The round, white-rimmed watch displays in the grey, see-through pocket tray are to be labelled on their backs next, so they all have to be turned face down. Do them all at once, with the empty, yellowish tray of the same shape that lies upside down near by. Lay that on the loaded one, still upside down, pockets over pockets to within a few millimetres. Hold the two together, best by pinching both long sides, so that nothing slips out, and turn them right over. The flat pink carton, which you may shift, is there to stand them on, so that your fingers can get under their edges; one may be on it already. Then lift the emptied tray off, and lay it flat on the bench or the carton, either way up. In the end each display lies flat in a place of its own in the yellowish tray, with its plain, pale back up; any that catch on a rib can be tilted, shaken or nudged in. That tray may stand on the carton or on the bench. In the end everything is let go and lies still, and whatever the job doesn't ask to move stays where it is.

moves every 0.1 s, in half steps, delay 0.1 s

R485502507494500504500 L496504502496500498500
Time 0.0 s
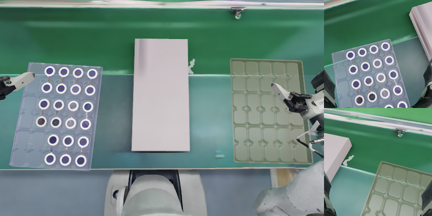C581 R587609295473527592596502528127e598656194 L417597294522556580596501473126e374608188

R467502515489498509500 L492508503494500495500
R436504521481494514492e544464522 L486514505487500491493
R412508525473494518492e555450534 L482518505481502490493e485448491
R395518519465490517489 L475522508477500488489e483434489
R383520512459488517493 L463528511475498488492
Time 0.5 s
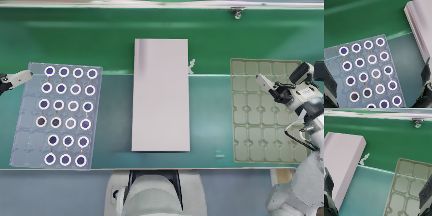C581 R573611299466539586594520528119e605650201 L415600295528562573595491471119e372603188

R380518506459486515489e516442575 L465532511475500484489
R382518502461486515492e514438569 L463530509477500484492
R388524499459486511489 L461532509477500484489e499478514
R385526494457484512492 L461534509477500484493e501482518
R383526492459484511489e487442565 L448542506477498484489
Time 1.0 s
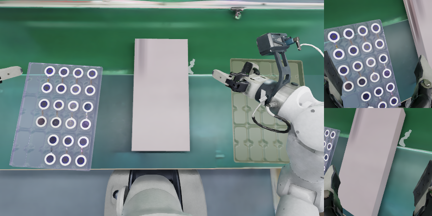C581 R543618299450562561586545526103e605637219 L406608297538572558592472474103e372597191

R383528492459484509492 L450546506476498482492
R385530490458484507489 L446548504478498482489
R380530484459484509492e445466559 L446548502483498483493e503494516
R382534484460486507489 L446550499487498485489e499486506
R382536486462486505493 L439554493487496487492
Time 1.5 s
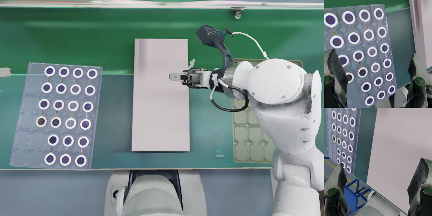C581 R512625296436573526577562516086e596628234 L394620297549575544587454481087e373598196

R380536482466486507489 L443554491489496489489
R384538480468490507492 L447554490491498489493
R384540478472492506492e430492524 L449556488493498491492e500496504
R384540478478494504495e431490520 L449556488495496490495e500494502
R390546481484498499500 L446558482496494494500
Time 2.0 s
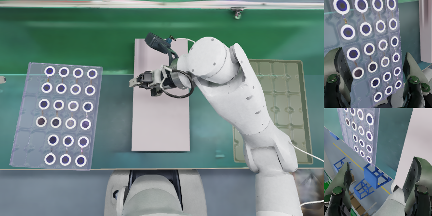C581 R482635291430572499572570505072e575627242 L381633295556573540582445485072e374599198

R386546475488500503500 L448560480496494494500
R385550473494504502500 L454562480495494492500
R387554473498508500500e425524486 L458564479495494492500
R393556473504512500500e430532476 L464564481496496494500
R404560474510514499500 L470564482494496495500e508506519
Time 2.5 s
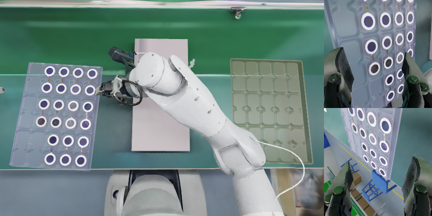C581 R453646286429571500571571498071e555632240 L369648290558571540579440489071e375601200

R415560473512516499500 L479558488494496495500
R428558474514518499500 L485554489494496495500
R450546478510516501500e429562420 L496542494496496496500
R462538477506514503500e459544439 L498534494494496499500
R485524491504508502500 L500518498
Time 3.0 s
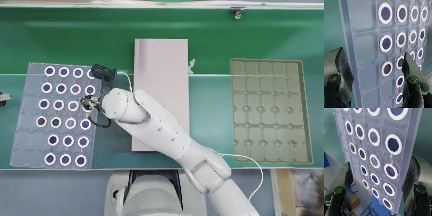C581 R436660283432570520571570497071e538644227 L365660288560569539577436494071e377603204

R495508492 L500508498
hold
hold
hold
R498510500 L500510498
R498522500 L500522498
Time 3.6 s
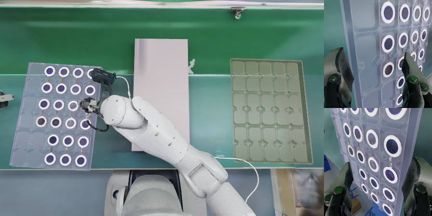C581 R435662282432570522571571496071e537647223 L365662288561569539577436495071e377604205

R498538498 L501538494
R498546498 L503548494
R490538497 L509540493
R484524499 L516524495
R478510498 L522512494
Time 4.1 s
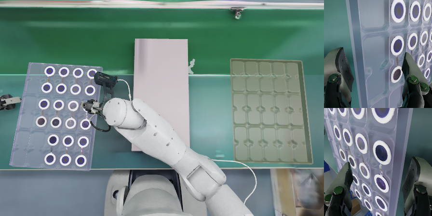C581 R434670282432570522571571496071e536648221 L367670287560569539577436495071e378606205

R478504500 L524506494
R476500500 L526504494
R478498504 L524502496e488480479
R486496501 L518502497e493484491
R490494497 L518504497
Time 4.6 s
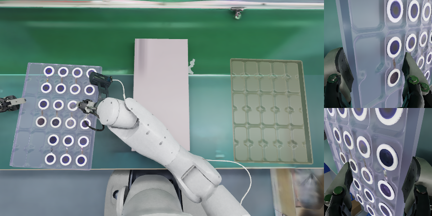C581 R429672282432570522571570495072e532646221 L370671286559570540577437497072e375604200

R492494495 L518502500
R492494495 L518502502
R492494495 L518502502
R492494495 L518502502
R492494495 L518502502
R492494495 L518502502
R492494495 L518502502
R492494495 L518502502
R492494495 L518502502
R492494495 L518502502
R492494495 L518502502
R492482495 L518490502
R492470495 L518478502
R490448495 L516456505
R488428495 L516438505
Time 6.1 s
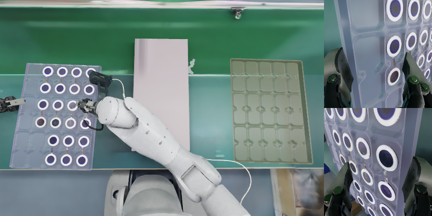C581 R430670283433571522572569494072e532646221 L370668286559571538578437497072e374602198

R500410496502494502500 L529420508
R516398497502494502500 L543410508
R552414504504496504500 L581426511504504496500
R578436500499498508500 L607446511
R601468506 L631474505502504498500
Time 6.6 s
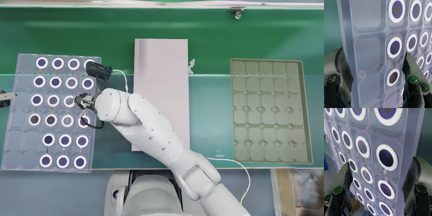C581 R438652283433571521572569497072e532644223 L379651287558571540578437498072e371593191

R605484505 L635490503
R607492503500496502500 L636502499500506496500
R607492503 L636502499500506496500
R607490505e606508515 L636500499
R609492505 L638498499500504496500
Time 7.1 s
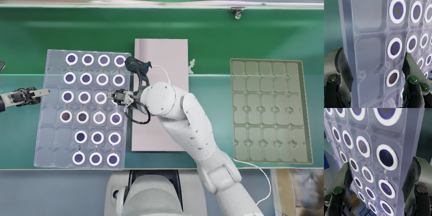C581 R467650286432571520572570496072e552650224 L407649290557571542578437499072e370590187

R611492509502496500500 L641496500500504496500
R609492507 L638494499500506496500
R609492507 L639490501502506496500
R609492505 L639490501502504496500
R607494505502496502500 L637490501502504496500
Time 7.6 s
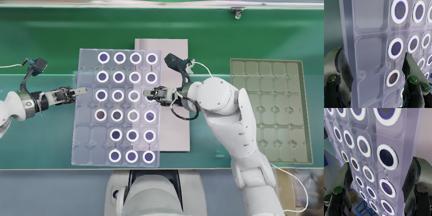C581 R497649288432571519572570498072e578649224 L437650291556571542578438501072e372595193

R607498505 L636490499502506496500
R599498504 L630490497501506494500e531560554
R593498504e572472478 L622490496501506494500e537560553
R574502502e561474481 L604494495501504494500
R560506501 L590498495502506496500
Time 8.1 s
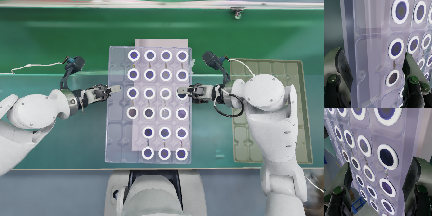C581 R523649291431570519571570499072e598644219 L464650293556571543578437502072e378607204

R532514497498496502500 L562508493500506496500
R512520495 L541514491500504496500
R495512490e518488495 L523510492
R489502491e516486499 L519502490500504496500
R489500491 L519498490500506496500
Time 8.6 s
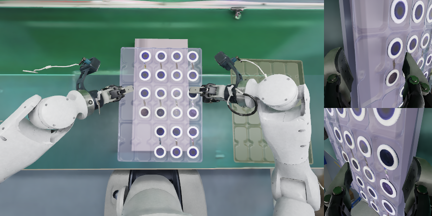C581 R532653292431570519571570499073e604642215 L472653294556570544578437501072e382612209

R487498493 L517496491500504496500
R487496493 L517496491
R487496493 L517494491
R487496493 L517494491500504496500
R487496493 L517494491500504496500
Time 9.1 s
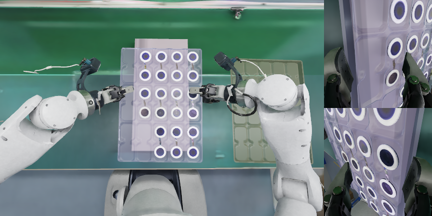C581 R532653292432570519572570499073e605641215 L472653294556570544578437501072e382612209

R487496493 L517494491500504496500
R487496493 L517494491500504496500
R487496493 L517494491500506496500
R487496493 L517494491500506496500
R487496493 L517494491
R487496493 L517494493
R487496493 L517494493
R487498493498496502500 L517496491498504496500
R489500493494496502500 L517498491496504496500
R489502493492496503500 L517500491492504497500
R487504493490496503500e517476509 L515502493490502499500
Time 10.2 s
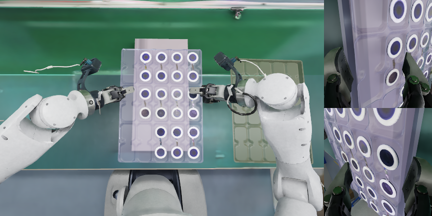C581 R532654292432571517572570498073e605641215 L472654293557571542578437502073e382612210

R487508493492496503500e521472508 L516504495492502499500
R491514493492496501500 L519506492494504497500
R487510491494496502500 L517508493496504496500
R487506493 L515506493498504496500
R492502497500498502500e518478500 L508500495500502498500
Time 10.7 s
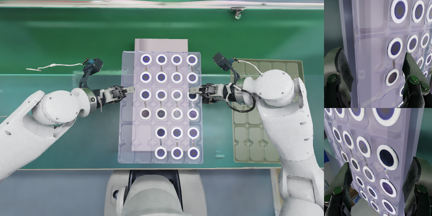C581 R532656292431572513572570494073e608637216 L472656293556574538578438505073e383612211

R498500498500500502500e524472498 L500498500
R512498497 L492496499
R522498498 L478498498
R516498501 L480500502
R506500501e510488499 L492502501
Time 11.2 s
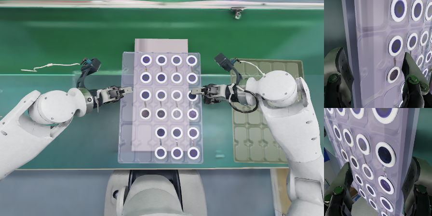C581 R534656291431571513571570495071e612633216 L470656293557573538578437504071e382612210

Re506490500
hold
hold
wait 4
R502484500 L502486500
R504470500 L502472500
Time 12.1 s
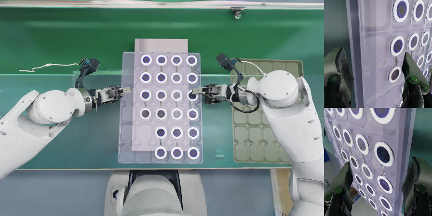C581 R534656291431571513571570494071e613631215 L470656293557573537578437505071e382611210

R530460500502502496500 L528458500
R554456500503502494500e535454489 L552454500500500498500
R586468501505502492500e546446474 L590466497500504494500
R606488499505502490500 L604482497501506494500
R614500499503502490500 L612494495500506494500
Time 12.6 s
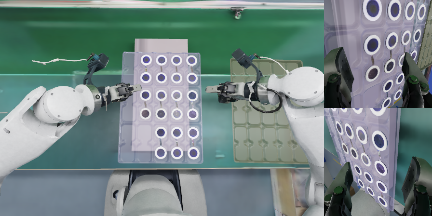C581 R547648291434574515574567496071e619623212 L482648293559572536576435505071e388613217

R614500499503502490500 L608498497498504496500
R614500501503504490500 L610498497500506496500
R614500501503504490500e529458463 L610498495500506494500
R614500499505504490500e525458468 L610500495498504494500
R616500498503504488500 L608500497498504496500
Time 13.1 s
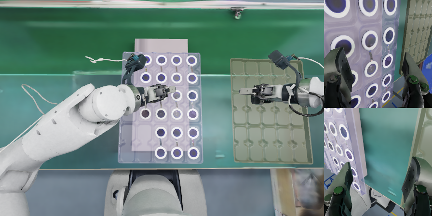C581 R576648290441579518580561498071e627615204 L510647291564569533573432503071e405620229

R614500497503504490500 L608498497500506496500e578504540
R614500499503504490500 L608498497500506494500e579500536
R616500498503504490500 L608500495500504496500
R614500499503504490500 L610500495498504496500
R616500496503504490500 L610498495498506496500
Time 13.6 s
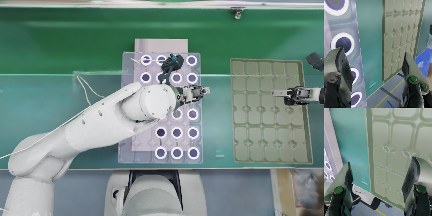C581 R605649289449583521585553499071e630607199 L539646290569566529569428501071e426623238

R616498496503504490500 L608498499500504496500
R618498496503504490504 L606500499500504496500
R618498496505504488500 L608502497500504494500
R608520497503504488500 L598524498500502496500
R598542498503504492500 L590546497500504498500e578486496
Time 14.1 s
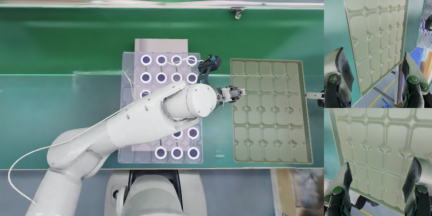C581 R633649288457587526590545500074e631598200 L567646289574562525565424499071e448622240

R560566497 L554570500e549496492
R530582496 L520582504
R508568495 L502570504
R504550496 L500552498
R500524498 L500524500
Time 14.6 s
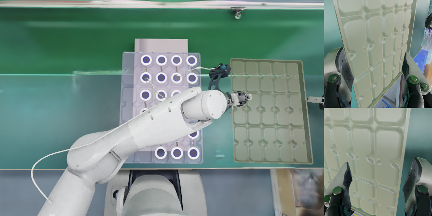C581 R645664288460587528591542499074e629600205 L577661289575562524564423498071e459622238

R498510498 L498512500
hold
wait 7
R500512498 L502512498
R500526498 L502524498
R498538494 L502538496
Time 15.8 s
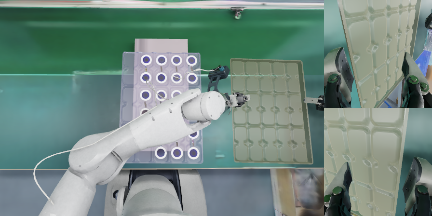C581 R644667288460587527591542499074e629601205 L577664289575562524564424497071e460623237

R496544494 L502544496
R486530495 L512532495
R478514496 L520516496
R476504498 L524504498
R478502498 L522500502
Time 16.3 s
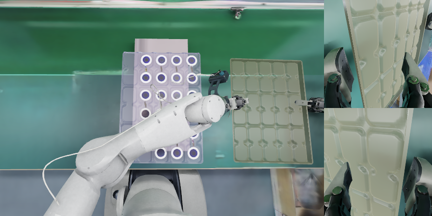C581 R641674288460588527591542498074e629602204 L580671288574562524565424498071e463625235

R484498501 L514498501
R488496503 L510494497
R488480505 L509478493
R488466505 L509464493
R491438509 L511432493
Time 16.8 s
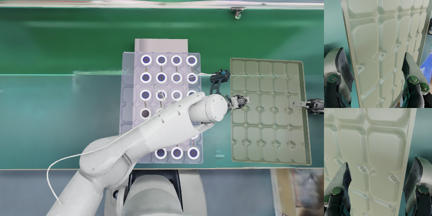C581 R640673286461588526591541497076e630602202 L581671289573564525566425499071e465623235

R491420509 L511410493
R475400510 L494392495500502494500
R457392510 L475384494500502494500
R419414513504496500500 L439410495501504494500e422484529
R393444511 L413438491502504496500e400496522
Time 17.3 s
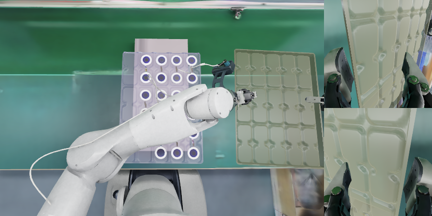C581 R635654287461588526591541496076e631599198 L575651289573563525566424500071e457620239

R372472507504494502500 L395470493
R376488502504494502500 L397482489
R371496499502494502500 L393490487
R371496499 L393490489
R371496499500494500500 L393490491
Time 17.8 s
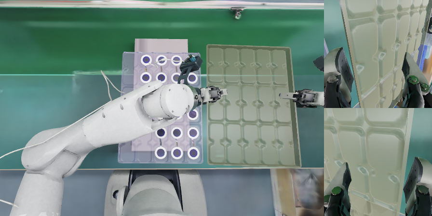C581 R606649288461588528591541496076e633599193 L547647289573563525566425499072e430620240

R371496499500494500500 L391490491500500496500
R369496497500492502500 L389490491
R371498497500494502500 L391490491e402476460
R371498497 L391492493e408470455
R369498495500494502500 L391494493
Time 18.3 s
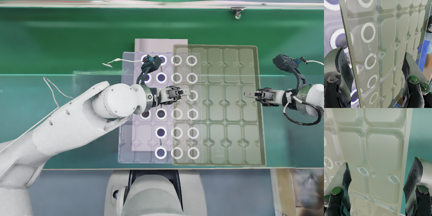C581 R577649289461588528591541497076e631599199 L517646289573563526565424499072e405617231

R371496495500492502500 L391494493
R371496495500492500500 L391492493
R373498495500494500500 L393492493
R375498494498494502500 L395492493
R389500495498494502500 L409496494
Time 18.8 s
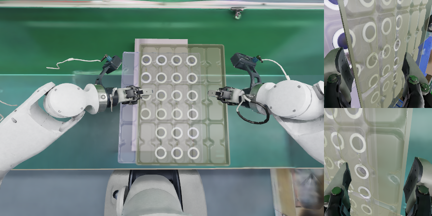C581 R547649289461588527591541498076e625599214 L487646289573563526565424499072e386610217

R401500496 L421498495e468488452
R433510496 L451508494e483500469
R457518494 L478514496
R479512494 L498508494
R486502495 L505500494
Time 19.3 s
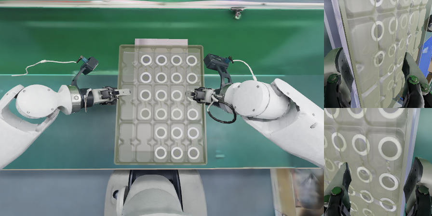C581 R531652289461588527591541498076e618601224 L472649289573563526565424499072e380607208

R490496497 L509496493
R490496497 L509496493
R490496497 L509494493
R490496497 L509494493
R492496497 L509494493
R492496497 L509494493
R492496497 L509494493
R492496497 L509494493
R492496497 L510494495
R492496497 L510494495
R492496497 L510494495
R493502493 L511498491
R497508490 L513502489498502500500
R497514490500498504500 L515508489
R497516492 L515512491
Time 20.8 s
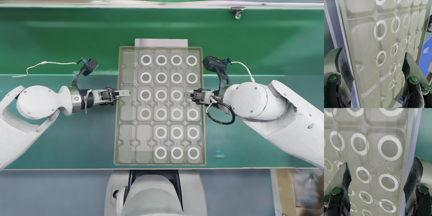C581 R531653289460588527591541499076e618602224 L472650288573564526566425500072e380607208

R495514492 L513510491
R493508493e502490500 L511508493
R498502496e502484500 L508502497
R502498500498500500500 L504498500500502500500
R512496501 L490496499
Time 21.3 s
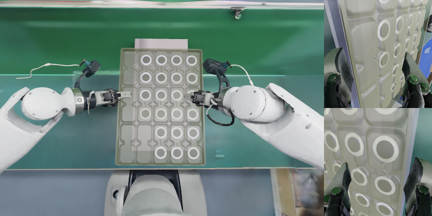C581 R531656288460588526591542498076e619602222 L472653288573564525566425500072e380608208

R524498500 L478496500
R522500502 L480498502
R512500503 L490500503
R504500502
R504500502 L496500502
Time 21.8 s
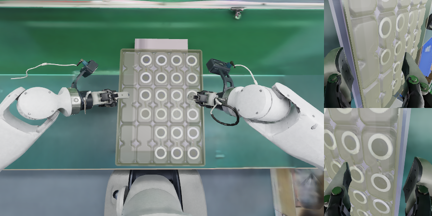C581 R534656288459588526590543498075e621601220 L470652287573564525566425499071e379607207

R504500502 L496500502
R504500504 L496500502
R504500504
R502500502
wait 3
R502500500500498506500 L498502498500502496500
R504502498499496514500 L498504496499504490500
R509508493494494529500 L492510495497506482500
R511510491493492539500 L489514493496508478500
R519514492492492545500 L485520493496508474500
R517516489490490551500 L485520491493510468500
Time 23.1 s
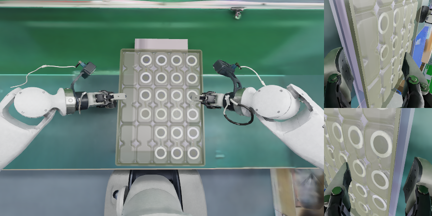C581 R535656287438576520578563503075e624604214 L469653286583553519554416497071e379609206

R521518490490492553495 L483524489493512466500
R523520490490492553495 L483524491493512468500
R521520490490490553495 L485524493493510468500
R519522492488490553500 L487520493493510468500
R507522491490492545500 L498520494494510472500
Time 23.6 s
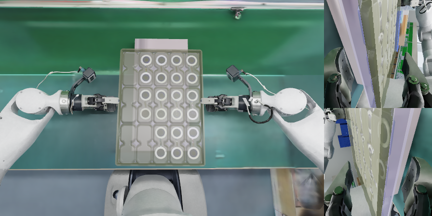C581 R539658284407536507537593504070e625611209 L465657282596526506526403497071e384617207

R500522494491494537500 L506516498496508474500
R479516494495494531500e472550520 L524512498496506478500
R466512497496496526500e469548519 L534510497497504482500
R460502499498498520500 L540502497499502486500
R462504499499498510500 L538502499499500492500
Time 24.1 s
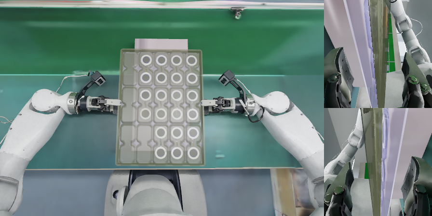C581 R535661282400507501507600501069e619621214 L470660281600506499506400500071e391626211

R478500500500500504460 L522500500502500496460
R492500501500500502460 L510500497502502498460
R498500500500500500460 L504502498500500500460
R498500500498500500463 L504500500500500500462
R498498498500500500468 L504500500500500500468
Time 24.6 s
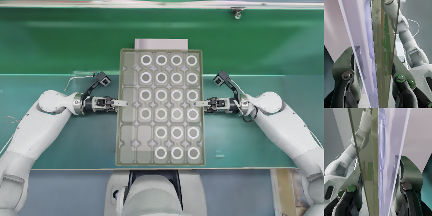C581 R532661282400505500505600501033e617623216 L473660281600503500503400500033e393628211

R498498498500500502468 L502498500500502500468
R498498500500500502468 L502498500500500500468
hold
hold
hold
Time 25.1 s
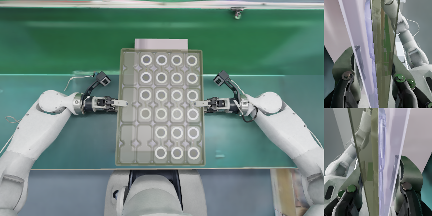C581 R532661282400504501504600501033e618623216 L473660281600503500503400500033e393627211

hold
R498480500 L502482498
R498462500 L502464498
R498444500508500499490 L502446500510502499490
R500434500516500501490 L502436500518502500490
R500426496528500500490 L504428496528502500490
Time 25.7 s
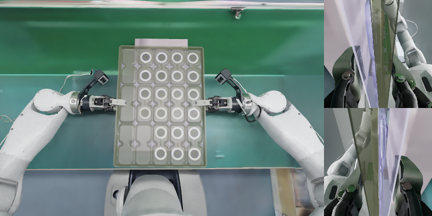C581 R531654282400504501504600503033e620621214 L473653281600504500504400497033e390625210

R499426492536500499490 L501426490536502501490
R499416482544500500490 L502416480544500500490
R500406474550500500490 L502406472550500502490
R499404464552500498490 L503404462552502502490
R501406458552500498490 L502408458552502502490
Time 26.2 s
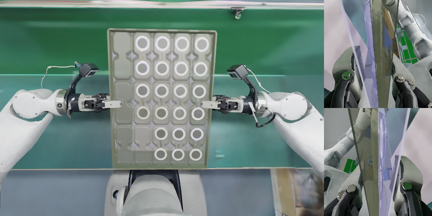C581 R531633278400504503505592539033e626613207 L473633277600505502505408461033e382616204

R500414452552500498490e524478448 L504414450552500502490
R500420448552500498490e522478446 L501420446552500502490
R500426446552500498490 L501426444552500502490
R500434446550500498490 L501432446552500502490
R500442448550500498490 L502440448550500502490e482462453
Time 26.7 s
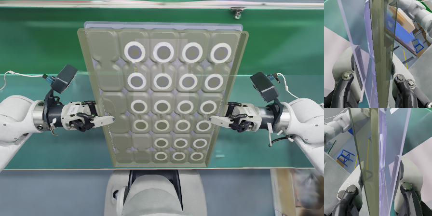C581 R532613266400504506507563577033e632606194 L473613265600504505507437423033e374604193

R500448452552500498490 L502446450550500502490e486462455
R501458458552500498490 L502456458552500500490
R501466464550500500490 L501464462550500500490
R500476472548500500490 L502474472548502500490
R500482480550500500490 L502480480550502500490
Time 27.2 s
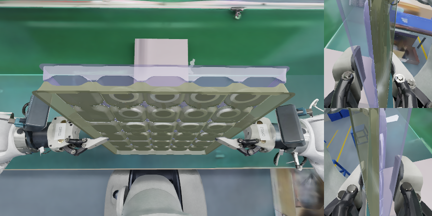C581 R532601256400501508508521597033e634601184 L473602255600502508508479402033e370595183

R499494492550500500490 L501490490550502500490
R500502500548498500490 L500498498548502500490
R499512512548498500490 L501506510550504498490
R500518520550496500490 L500512520550504498490
R500528528548496500490 L499518530550504496490e532586527
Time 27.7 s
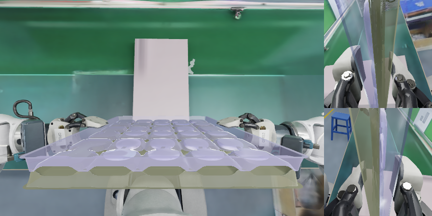C581 R532602256400499506506473596033e634601184 L474603255600501506505526404033e373607183

R499536536548496500490 L499526536550504498490e535568533
R500550544548496498490 L500540544548504500490
R500556548548498498490 L500546548548504500490
R500564552548498498490 L498554550548504498490e516510547
R500572552548498496490 L498562550548506500490e508492549
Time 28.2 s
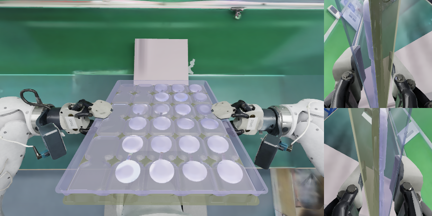C581 R531612266400498501502432573033e631608195 L473614266600500502502568427033e383626191

R500582550546498496490e476552544 L498576548547506504490
R502586550546498496490e471554541 L500580550547502504490
R502588546548500498490 L500586544548500502490
R501592540548500498490 L499590540548502502490
R502588530542500499490 L499586530542502502490
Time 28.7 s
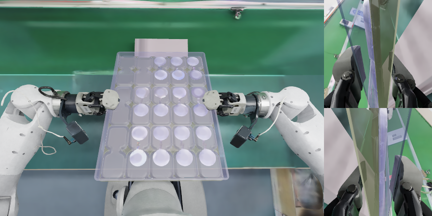C581 R531633278400502499498406534033e625618206 L473633277600502499498594466033e388629201

R502580520536500499490 L498576522536500501490e518510521
R501568512530500498490 L499562514530498501490e511504513
R503558508524502498490 L499554508524500502490
R502554504518502499490 L500550506518500500490
R502556502512500499490 L500552504512500499490
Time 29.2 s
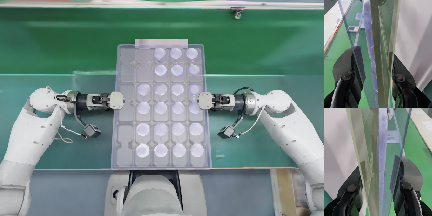C581 R531650282400502500497400503033e620625210 L473650281600504500496600497033e393633205

R502550500 L498546502e505500510
R502542498 L498538500e501494510
R502530500 L498526502
R502522500 L498518502
R502514500 L498508502
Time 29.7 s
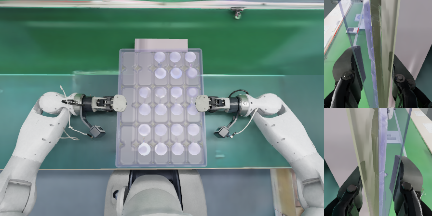C581 R531659282400502500498400500033e617629211 L473660281600503500497600500033e396634207

R502508500
R502504500
R502504500
R502504500
R502504498
R502504500
hold
R502502500500500500535 L500500502500498500535
R502502500500500500535 L500500502500498500535
R502500500500500500527 L500500500500500500527
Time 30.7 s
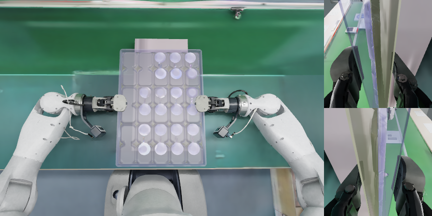C581 R531660282400503500497400499048e617629212 L473660282600503500497600500048e396634207

R500500500500500500509 L498502498500500500508
hold
hold
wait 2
R514500499500500498500 L486500499500500504500
R530500500500500496500 L470500500
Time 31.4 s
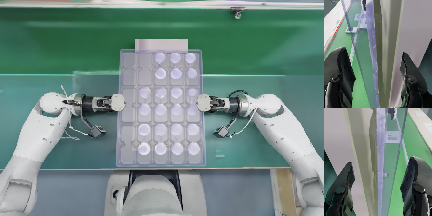C581 R531661282400503500497400499066e618629211 L473660281600504500496600500066e395633207

R543498504500504482500 L458498501501498516500
R547494506503506470500 L452498504502496526500
R529486506506504457500 L470490502505494534500e447442488
R506486505506504449500 L490486503505494538500e449438488
R488478505510504447500 L507486493503496542500
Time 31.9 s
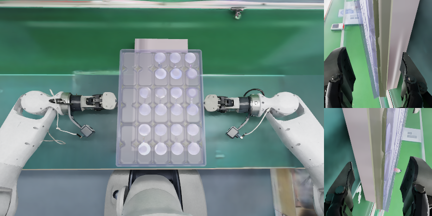C581 R540662282405530503470405500066e623621208 L463660283597524506476597501066e387625205

R482478503510506447500 L516484495506494544500
R476476502510506447506 L518482495506496544500
R476476502510504447506 L518480497505494542500
R476476502510502449506 L516480499507494540500
R476478504508504449500 L516482499505496540500
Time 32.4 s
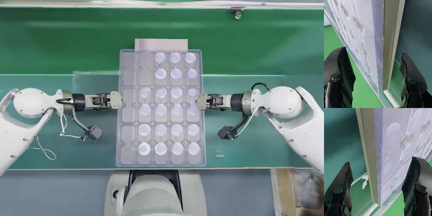C581 R538660284432573512427432499072e624613210 L465657283579559514440580500066e380614204

R478480502507502459500 L516484499505496532505
R478482502505500467500 L516484499506498524505
R478490502504500480500 L522494498503500514500
R468492501503498492500 L530496500500500506500
R472496500 L530500500
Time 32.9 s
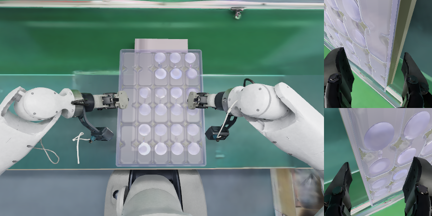C581 R533657284457589516410457499074e619609221 L469655283564575519424565499070e381611208

R472496500e489484517 L528498500
R484498501e495484510 L518500499
R490498497 L512498495
R492484497 L511486493
R492470497 L513472493
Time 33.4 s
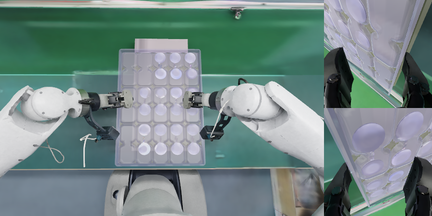C581 R530657285459589517409458500075e617607224 L472655284562576519423564498072e383612211

R514458497 L536460495
R536454497 L556456495
R570470500 L590468495502506498500e534500551
R588486501e541474442 L610486495502506498500e547506560
R600494498e541478436 L620496490500506498500
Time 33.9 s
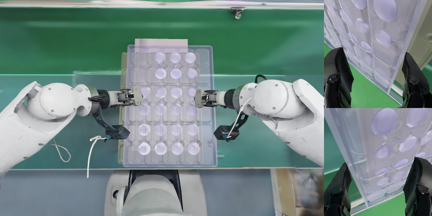C581 R541650285458589517409458499076e622603218 L483648285562576520423563498072e388612218

R602494498 L622496490
R602494500 L622496490
R602496498 L622496492e577502560
R600496498500502502500 L622496492e579492558
R600496500 L620496492500506500500
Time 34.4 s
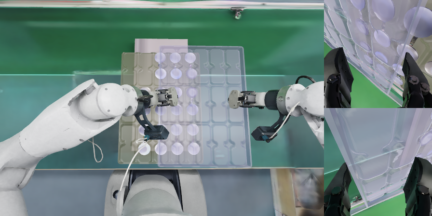C581 R569650284459589517409458499076e630601203 L511648285562576520423564498072e406616232

R600496500 L620496490500506500500
R600494500 L620494490
R600494500 L620494492e593482536
R600494502 L620496492
R601494504 L620496492
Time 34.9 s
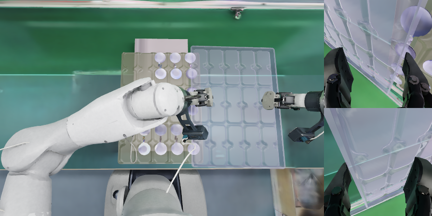C581 R598650283459590517409458499076e632600195 L539648285562576519423564498072e429614243

R601494504 L620496492
R599496504 L618498492e601460512
R599502506 L618504494e601452506
R579532507 L596534498504504500500
R563560505 L582564493
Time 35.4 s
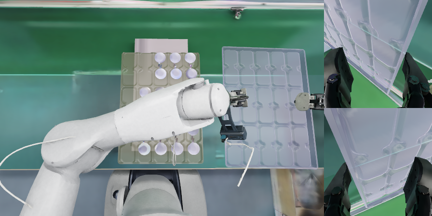C581 R625652283459590517409458499076e632600196 L567650285563576518423564499072e453608245

R526578504 L546584492
R502584502 L519586490e525516488
R486570501 L507570493e511510493
R486554501 L507552491
R488534503 L507532491
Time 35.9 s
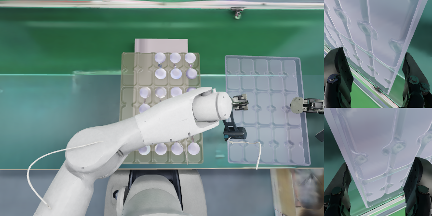C581 R633670283459589518409458500076e631602199 L574668285563576519423564500072e463611242

R488520503 L507520491
R488512505 L509512491
R488512505 L509510491
R488506505 L509504491
R488502505 L509500491
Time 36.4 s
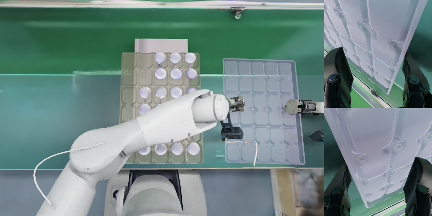C581 R632675283459590517409458500076e631603200 L574674285563576518423564500072e464613241

R488498505 L509496491
R488498505 L509496491
R488498505 L509496491
R488498505 L509496491
R488498505 L507496493
R488498505 L507496493
R488498505 L507496491
R488498505 L507496491
R488498505 L507496493
R488498505 L507496493
R488498505 L507496491
R494498502500500502500 L506498496
R500498500 L502498500500500500500
R510494501 L490492499
R522490500 L478488498
R522458500500502498513 L476460500500500500515
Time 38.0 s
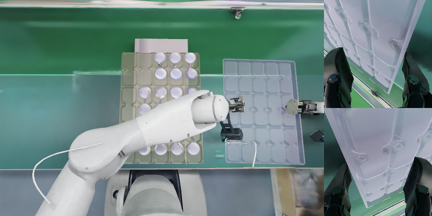C581 R633675283458589516410457500075e630603200 L573673284563576518423564500072e462613241

R516428501502502498514 L482434501500500500515
R510410505504500500522 L490414501502500500524
R512410501502500500515 L488412499502500500516e476444522
R510428503504502500514 L490430501502500500516e480446520
R510448503502502498507 L487454507504500502508
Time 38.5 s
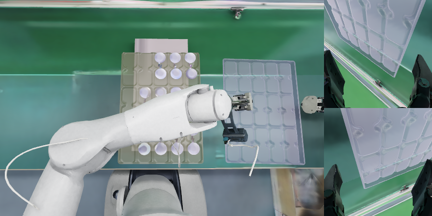C581 R636658282458589516409458500101e631599199 L570656283563575518424565499101e456607245

R508474499 L492482503
R506490500 L496492502
R504498498
hold
L496500502
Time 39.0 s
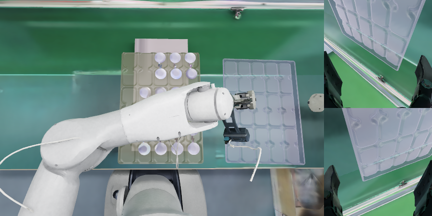C581 R637653282459590516409458500106e631595199 L569652283563575518423564500106e454603247

L496500502
hold
hold
hold
hold
hold
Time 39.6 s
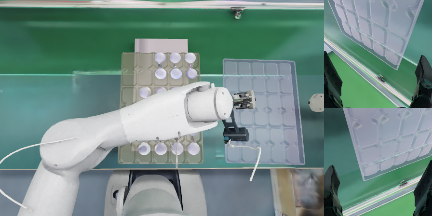C581 R637653282459590517409458500106e631595199 L569652284563576518423564500106e454603247

hold
hold
hold
hold
hold
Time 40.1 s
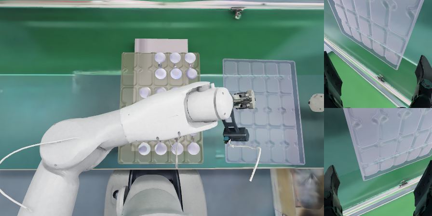C581 R637653282459590517409458500106e631595199 L569652284563576518423564500106e454603247

hold
hold
hold
hold
hold
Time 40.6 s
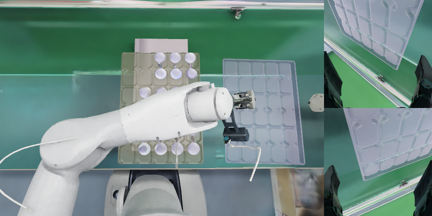C581 R637653282459590517409458500106e631595199 L569652284563576518423564500106e454603247

done
